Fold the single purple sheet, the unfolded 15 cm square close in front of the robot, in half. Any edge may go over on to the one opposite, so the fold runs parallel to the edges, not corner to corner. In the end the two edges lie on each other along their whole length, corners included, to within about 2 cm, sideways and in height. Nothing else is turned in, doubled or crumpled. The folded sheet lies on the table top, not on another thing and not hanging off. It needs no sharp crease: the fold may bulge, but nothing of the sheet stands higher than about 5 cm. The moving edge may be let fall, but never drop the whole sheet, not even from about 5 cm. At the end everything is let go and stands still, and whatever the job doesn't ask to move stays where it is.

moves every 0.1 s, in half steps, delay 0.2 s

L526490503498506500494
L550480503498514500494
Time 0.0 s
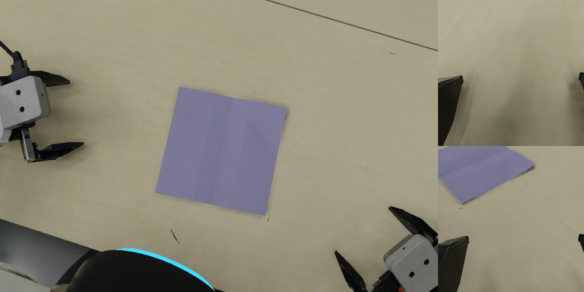C577 R543716272447546571578494562080e547693198 L454728311576560524525507403080e413693255

L588470506496524498485
L608468506494530497488
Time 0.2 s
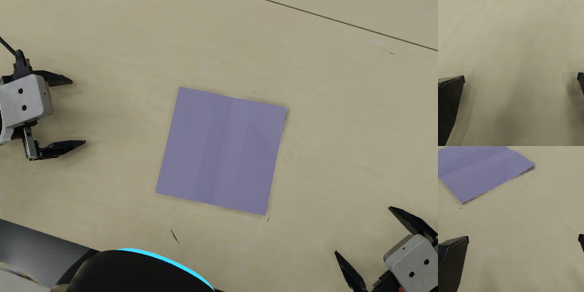C577 R543716272447546571578494562080e547693198 L458727312577560522522507403075e414693257

L620478503490534497483
L621490499488534501489
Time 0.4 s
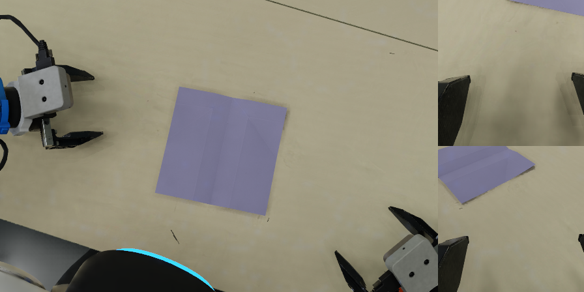C577 R543716272447546571578494562080e547693198 L468723314579559515514508401064e417693263

L619512499488532503484
L617528499488532503488
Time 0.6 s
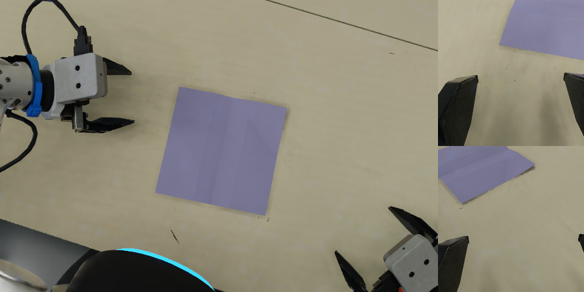C577 R543716272447546571578494563080e547693198 L479720314582557505503506400054e422694271

L597540501490528503487
L576542502494524503493
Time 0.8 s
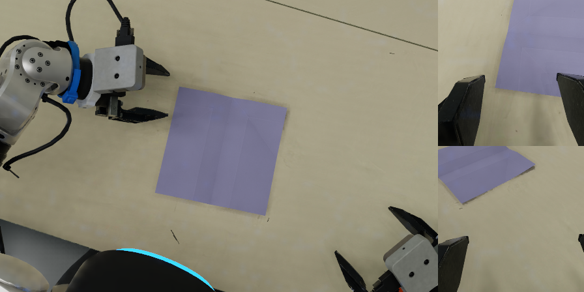C577 R543716272447546571578494563080e547693198 L490721314582557496493502400044e429695277

L548536503498516504493
L536524502500512502500
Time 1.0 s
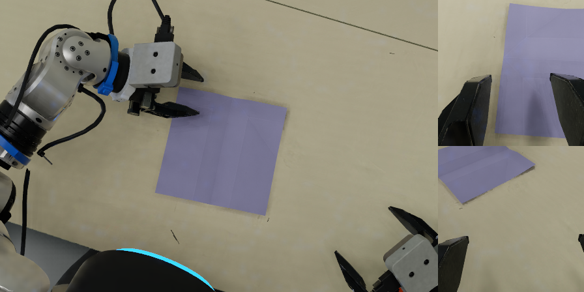C577 R543716272447546571578494563080e547693198 L498725315581557488486500401037e436696281

L518512502502508502500
L512502501
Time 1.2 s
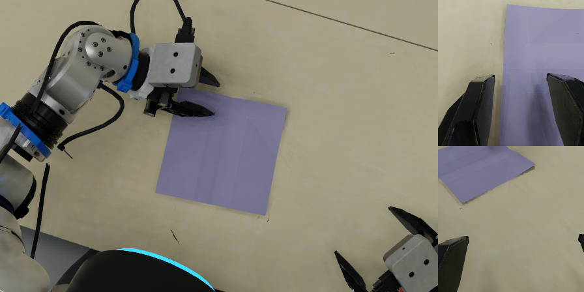C577 R543716272447546571578494563080e547693198 L501728315580557485483498402034e440696283

L508496501
L508492501
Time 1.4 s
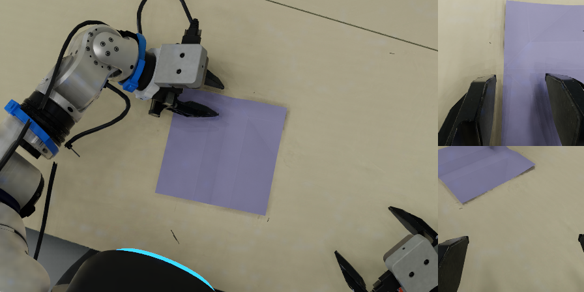C577 R543716272447546571578494563080e547693198 L501729315580558484482498402034e441696283

L508490501
L508490501
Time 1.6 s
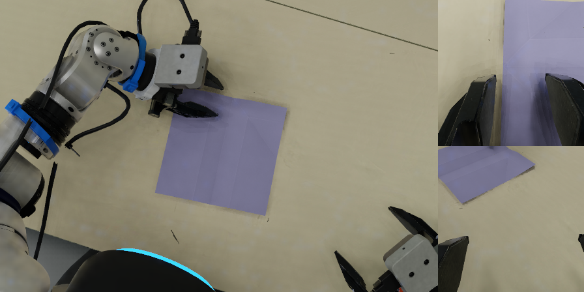C577 R543716272447546571578494563080e547693198 L501729315580558484482498402034e441696283

L506492501
L504494500
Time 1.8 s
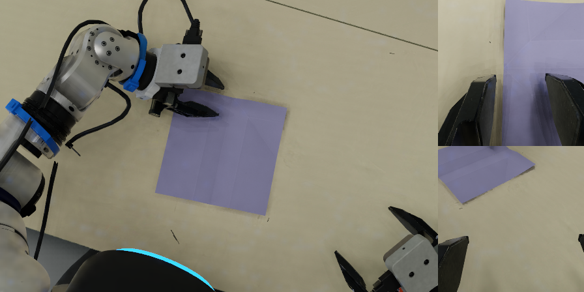C577 R543716272447546571578494563080e547693198 L502728315580558484481499402034e441696284

L504496500
hold
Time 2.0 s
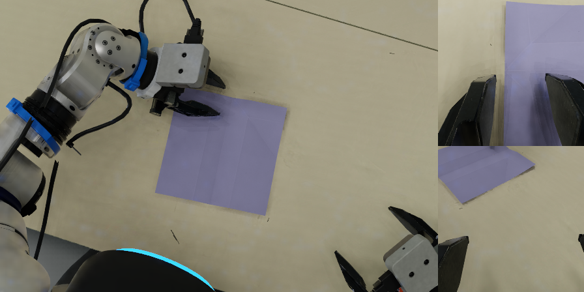C577 R543716272447546571578494563080e547693198 L502728315580558484480499402034e441695284

hold
hold
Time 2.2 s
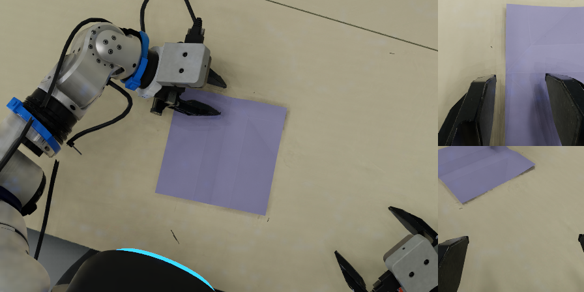C577 R543716272447546571578494563080e547693198 L502728315580558484480500402034e441695284

hold
L502504502
L504510504
L503512506
L501516506498502500500
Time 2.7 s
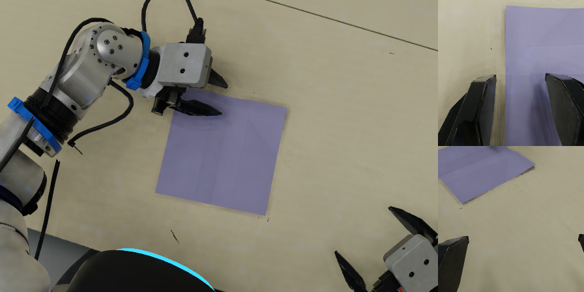C577 R543716272447546571578494563080e547693198 L503728315580558483480500402034e442695284

L499518506
L500516504
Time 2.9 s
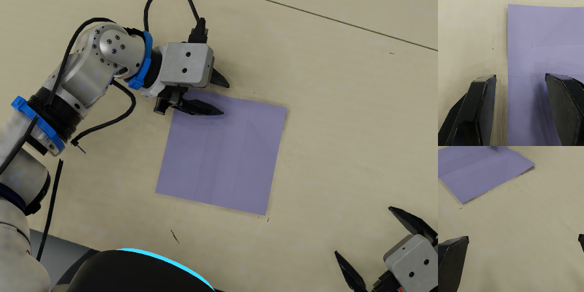C577 R543716272447546571578494563080e547693198 L503729316580558483479500402034e443695284

L496518502
L498518500
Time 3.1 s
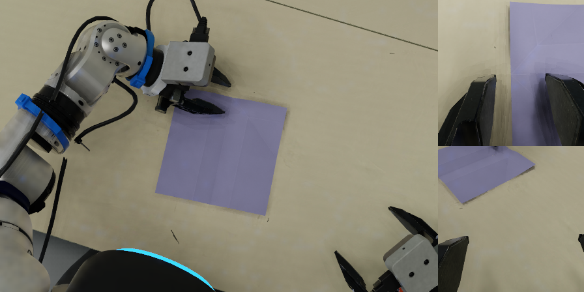C577 R543716272447546571578494563080e547693198 L503730316580557482479499402034e444695285

L498520500
L498520500
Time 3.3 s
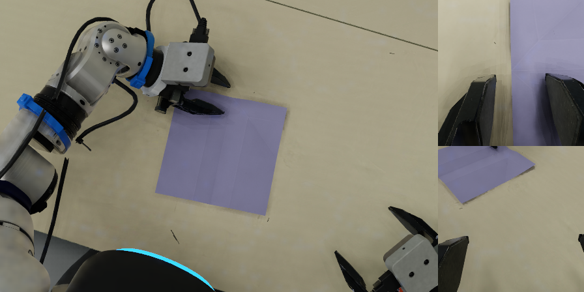C577 R543716272447546571578494563080e547693198 L504731316580557482478500402034e445695285

L500500500500500500500
L500500500
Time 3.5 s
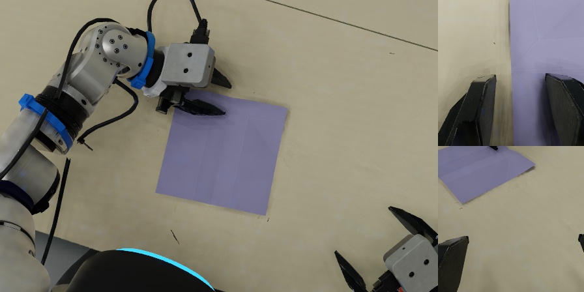C577 R543716272447546571578494563080e547693198 L504731316581556482478500403034e446695285

hold
L498502500
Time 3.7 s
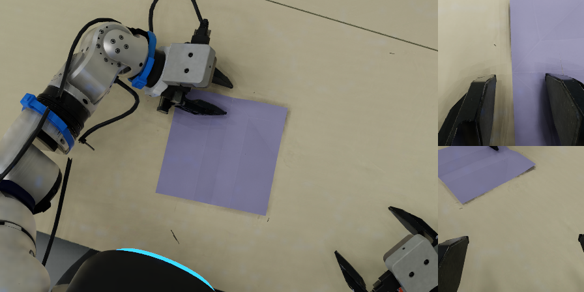C577 R543716272447546571578494563080e547693198 L504731316580556481477500403034e446695285

L498504500500500500466
L498504500500500500466
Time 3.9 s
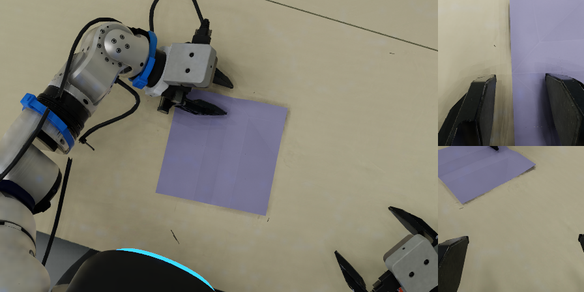C577 R543716272447546571578494563080e547693198 L504731316580557481478500403034e446695285

L496504502500500500481
L498502500500500500492
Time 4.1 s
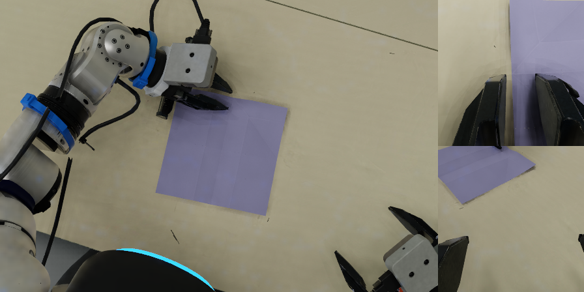C577 R543716272447546571578494563080e547693198 L504731316580556481477500403009e446695285

L498502500498500500492
L498502500498500500492
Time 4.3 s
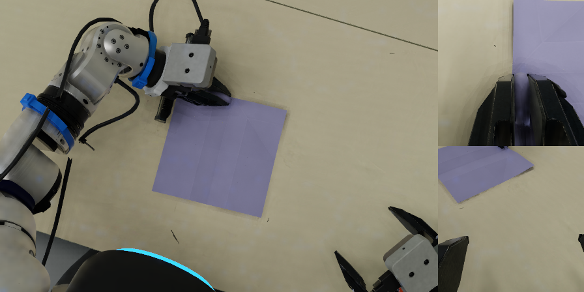C577 R543716272447546571578494563080e547693198 L504731316581556482477501403009e446695285

hold
hold
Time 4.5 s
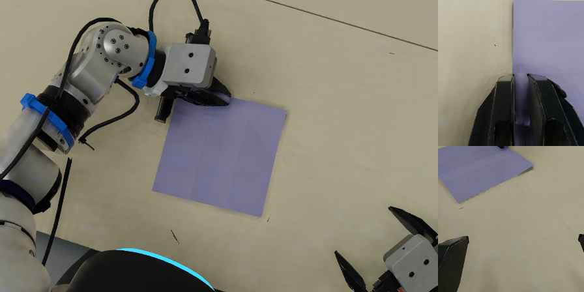C577 R543716272447546571578494563080e547693198 L504731316581556481477501403009e446695285

hold
hold
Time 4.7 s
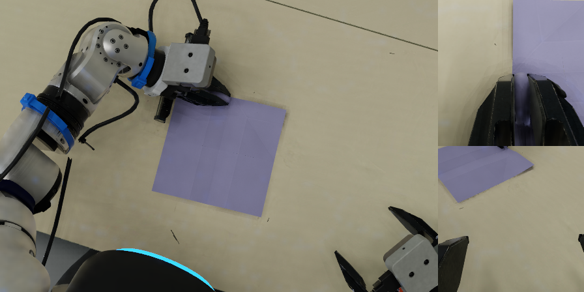C577 R543716272447546571578494563080e547693198 L504731316581556481477501403009e446695285

L500488498514498498492
L498474496531500493492
L499452490554502488492
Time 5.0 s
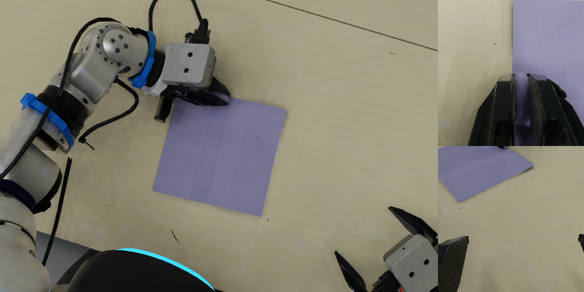C577 R543716272447546571578494563080e547693198 L503731316581556484478503402009e444696284

L503434488568502483492
L506424483579504480492
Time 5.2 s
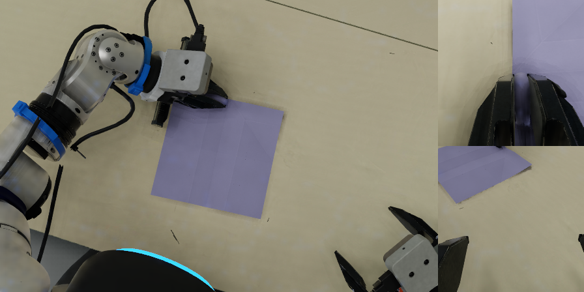C577 R543716272447546571578494563080e547693198 L502729314582556492479518404009e438698280

L507424477581504479492
L501430470581504479492
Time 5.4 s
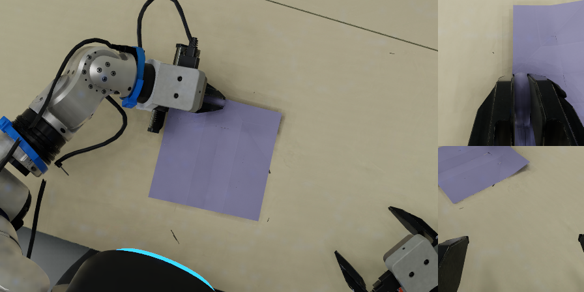C577 R543716272447546571578494563080e547693198 L502725313584554501479533408009e434699277

L500436464581504479492
L497446455581502479492
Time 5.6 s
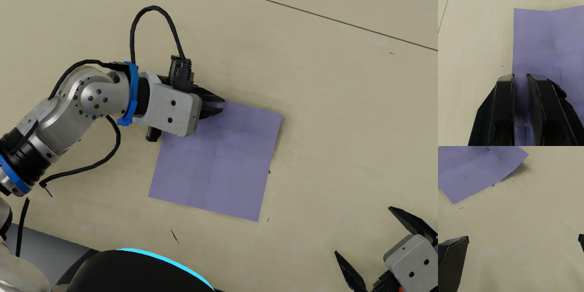C577 R543716272447546571578494563080e547693198 L502721310587548512481554418009e430700272

L496450447581504479492
L493464437581504481492
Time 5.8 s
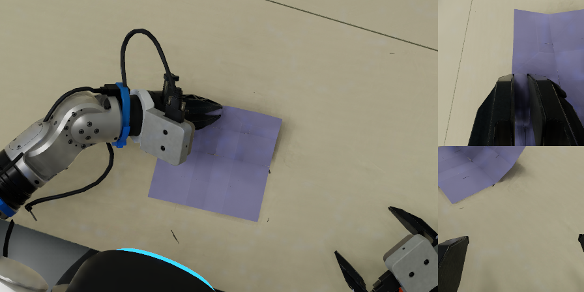C577 R543716272447546571578494563080e547693198 L501718307589540522485571432009e425700266

L492474431580506483492
L491498415543506491492
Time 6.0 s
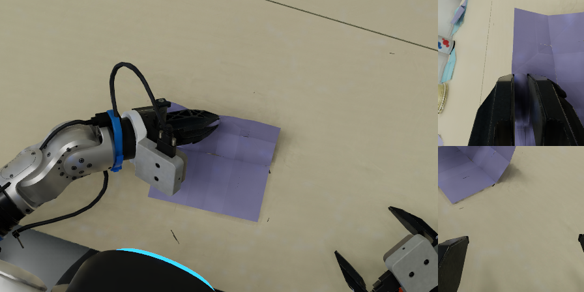C577 R543716272447546571578494563080e547693198 L500715303591529531490586449009e422700260

L491514402506508497492
L493528415467504504492
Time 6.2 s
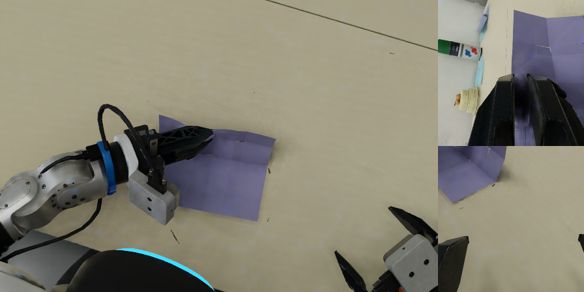C577 R543716272447546571578494563080e547693198 L498715296591521535491594466009e420700253

L496536431447504508492
L497536451439502509492
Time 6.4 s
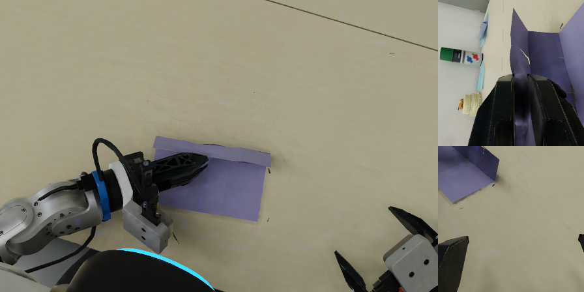C577 R543716272447546571578494563080e547693198 L497718289591525532490591460009e418699249

L498532462439502507492
L499524472451502507492
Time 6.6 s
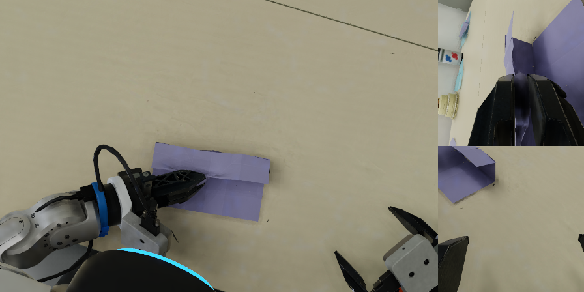C577 R543716272447546571578494563080e547693198 L496722286590533527486582445009e418699247

L501516476461502506492
L502508480476502501492
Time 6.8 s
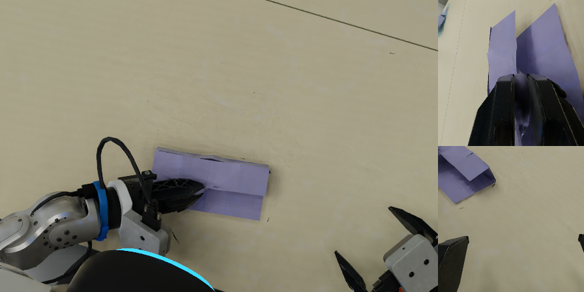C577 R543716272447546571578494563080e547693198 L496725284589540522484572433009e418699248

L504500484488502499492
L504496486494502497492
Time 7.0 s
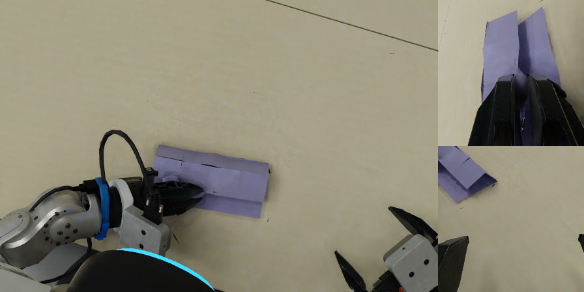C577 R543716272447546571578494563080e547693198 L495726283588543519483566427009e418699248

L503496488
L505496489
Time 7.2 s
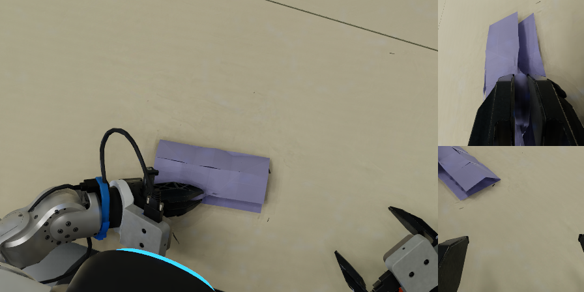C577 R543716272447546571578494563080e547693198 L495726283588544518483566427009e418699248

L505496489
L503496490
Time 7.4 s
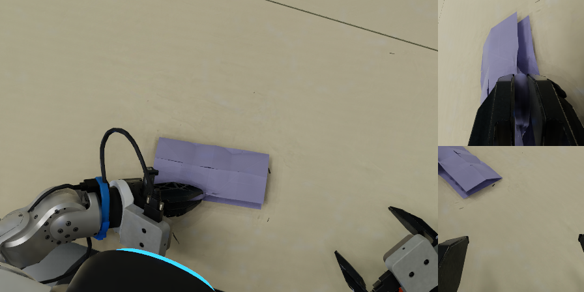C577 R543716272447546571578494563080e547693198 L496726283588544518483565426009e418699248

L501498494
L500498496
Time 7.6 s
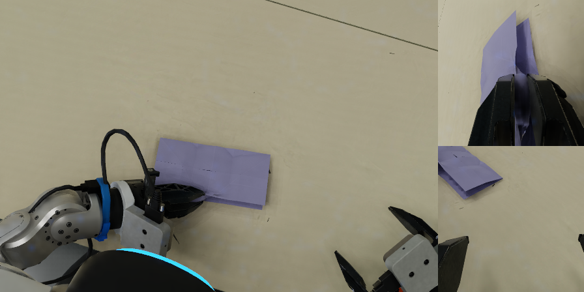C577 R543716272447546571578494563080e547693198 L496726282589543517483565426009e418699248

hold
hold
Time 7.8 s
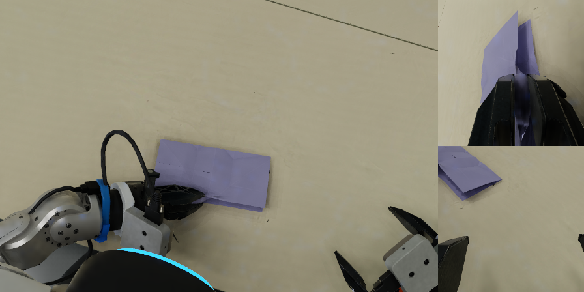C577 R543716272447546571578494563080e547693198 L496726282589543517483565426009e418699248

hold
hold
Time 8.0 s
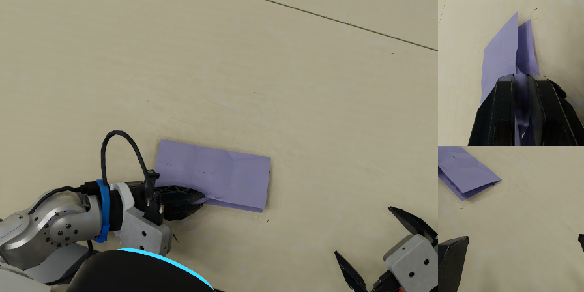C577 R543716272447546571578494563080e547693198 L496726282589543517483565426009e418699248

hold
hold
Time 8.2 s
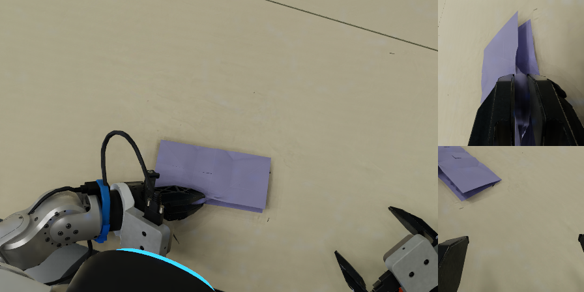C577 R543716272447546571578494563080e547693198 L496726282589543517483565426009e418699248

L500500498500500500516
L500498498500500500516
L494492497494496499526
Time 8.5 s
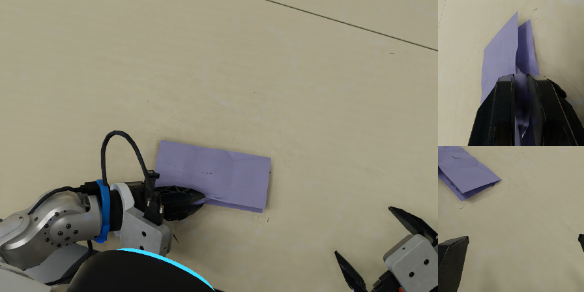C577 R543716272447546571578494563080e547693198 L496726282589543517483565426011e418699248

L488486499488492501515
L473474505472486501517
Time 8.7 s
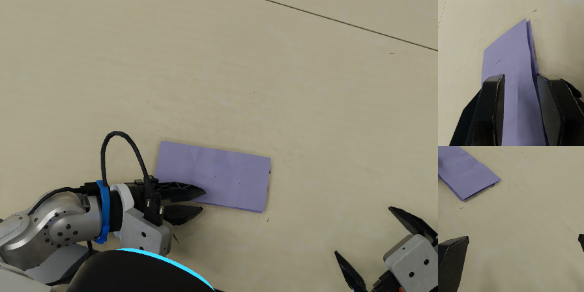C577 R543716272447546571578494563080e547693198 L496725281589543516483564425029e418699247

L463464510462480502511
L448456514450474500519
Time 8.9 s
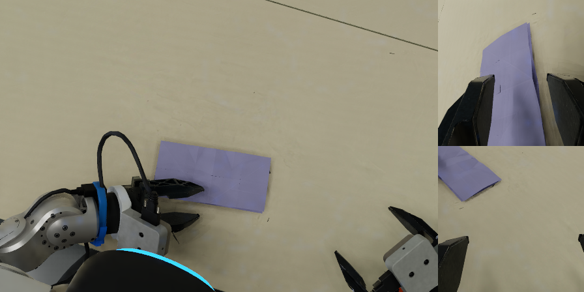C577 R543716272447546571578494563080e547693198 L494724281588544516485559420040e417698246

L442452518441470502514
L433454523437470501520
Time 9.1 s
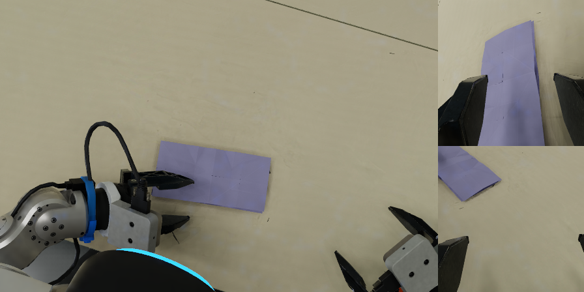C577 R543716272447546571578494563080e547693198 L490720282587547516491546412052e415696245

L431456525437468501514
L437466523445472502515
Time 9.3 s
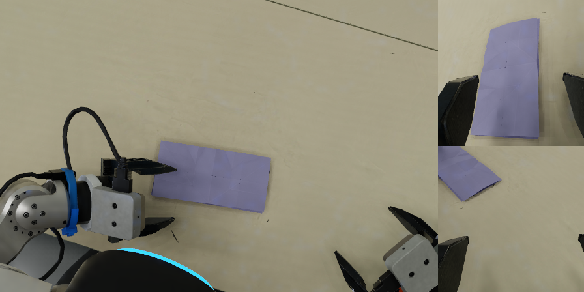C577 R543716272447546571578494563080e547693198 L483715284585550514501525403067e413694244

L445474520453476503509
L466486514472486501505
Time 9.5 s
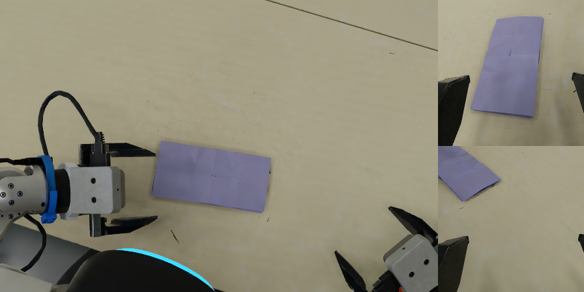C577 R543716272447546571578494563080e547693198 L479713285584552513508512401075e413693245

L481494510488490503500
L491500509496494502500
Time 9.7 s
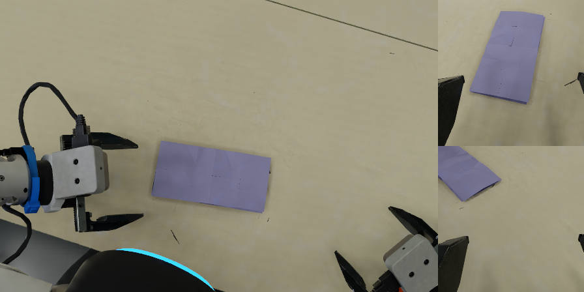C577 R543716272447546571578494563080e547693198 L476711286584554510512501401079e412692246

L493502507
L495502508
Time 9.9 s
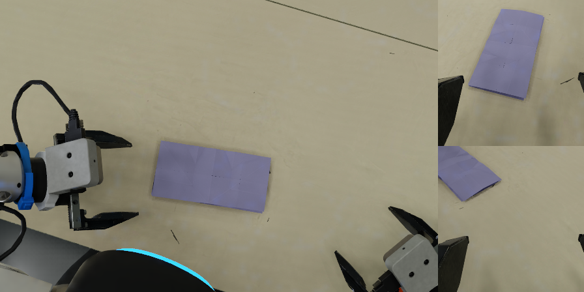C577 R543716272447546571578494563080e547693198 L476711286584554510513499401079e412692246

L495502510
L495502508
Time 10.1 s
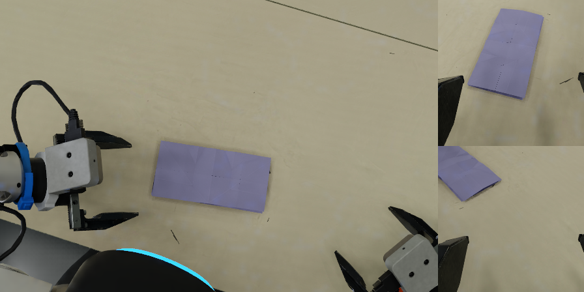C577 R543716272447546571578494563080e547693198 L476711286584554510513499401079e412692246

L495502506
L498500504
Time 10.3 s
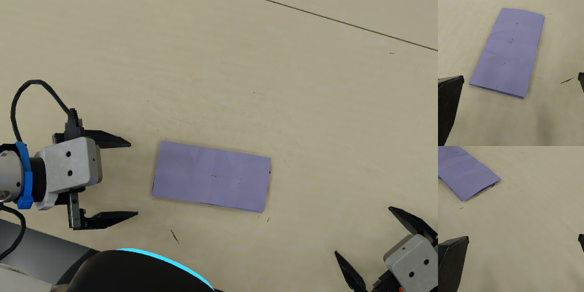C577 R543716272447546571578494563080e547693198 L475711286583554511513499401079e412692246

hold
hold
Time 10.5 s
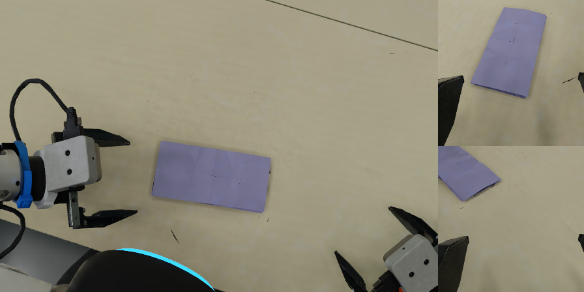C577 R543716272447546571578494563080e547693198 L475711287583554511514499401079e412692246

hold
hold
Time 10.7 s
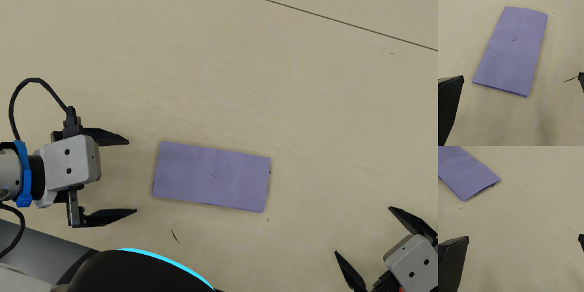C577 R543716272447546571578494563080e547693198 L475711287583554511514499401079e412692246

hold
hold
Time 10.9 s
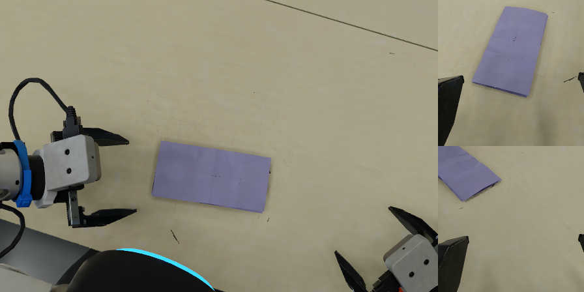C577 R543716272447546571578494563080e547693198 L475711287583554511514499401079e412692246

hold
hold
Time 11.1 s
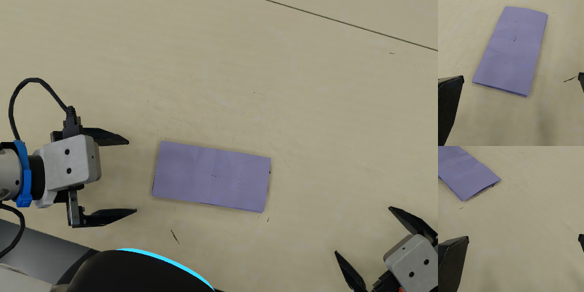C577 R543716272447546571578494563080e547693198 L475711287583554511514499401079e412692246

hold
hold
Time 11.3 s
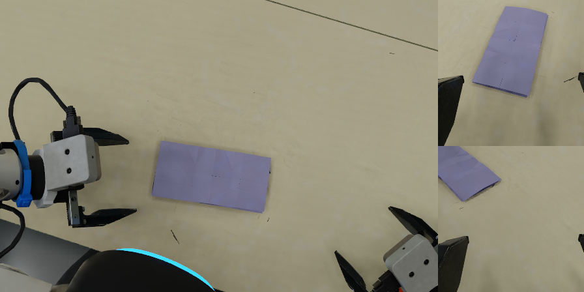C577 R543716272447546571578494563080e547693198 L475711287583554511514499401079e412692247

hold
hold
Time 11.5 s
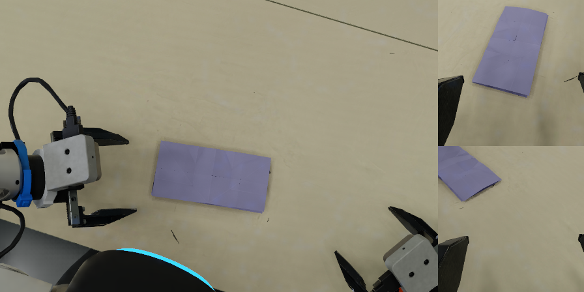C577 R543716272447546571578494563080e547693198 L475711287583554511514499401079e412692247

hold
hold
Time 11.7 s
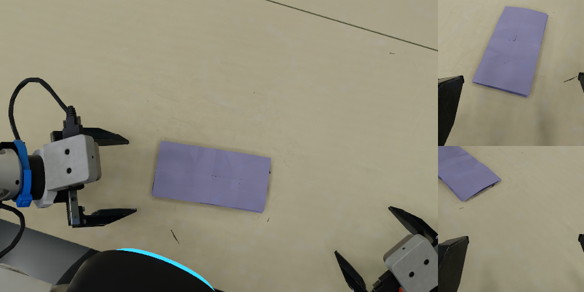C577 R543716272447546571578494563080e547693198 L475711287583554511514499401079e412692247

hold
hold
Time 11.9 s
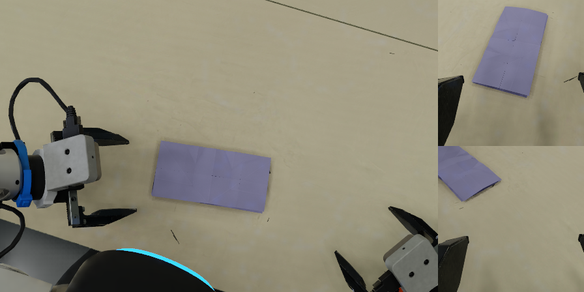C577 R543716272447546571578494563080e547693198 L475711287583554511514499401079e412692247

done
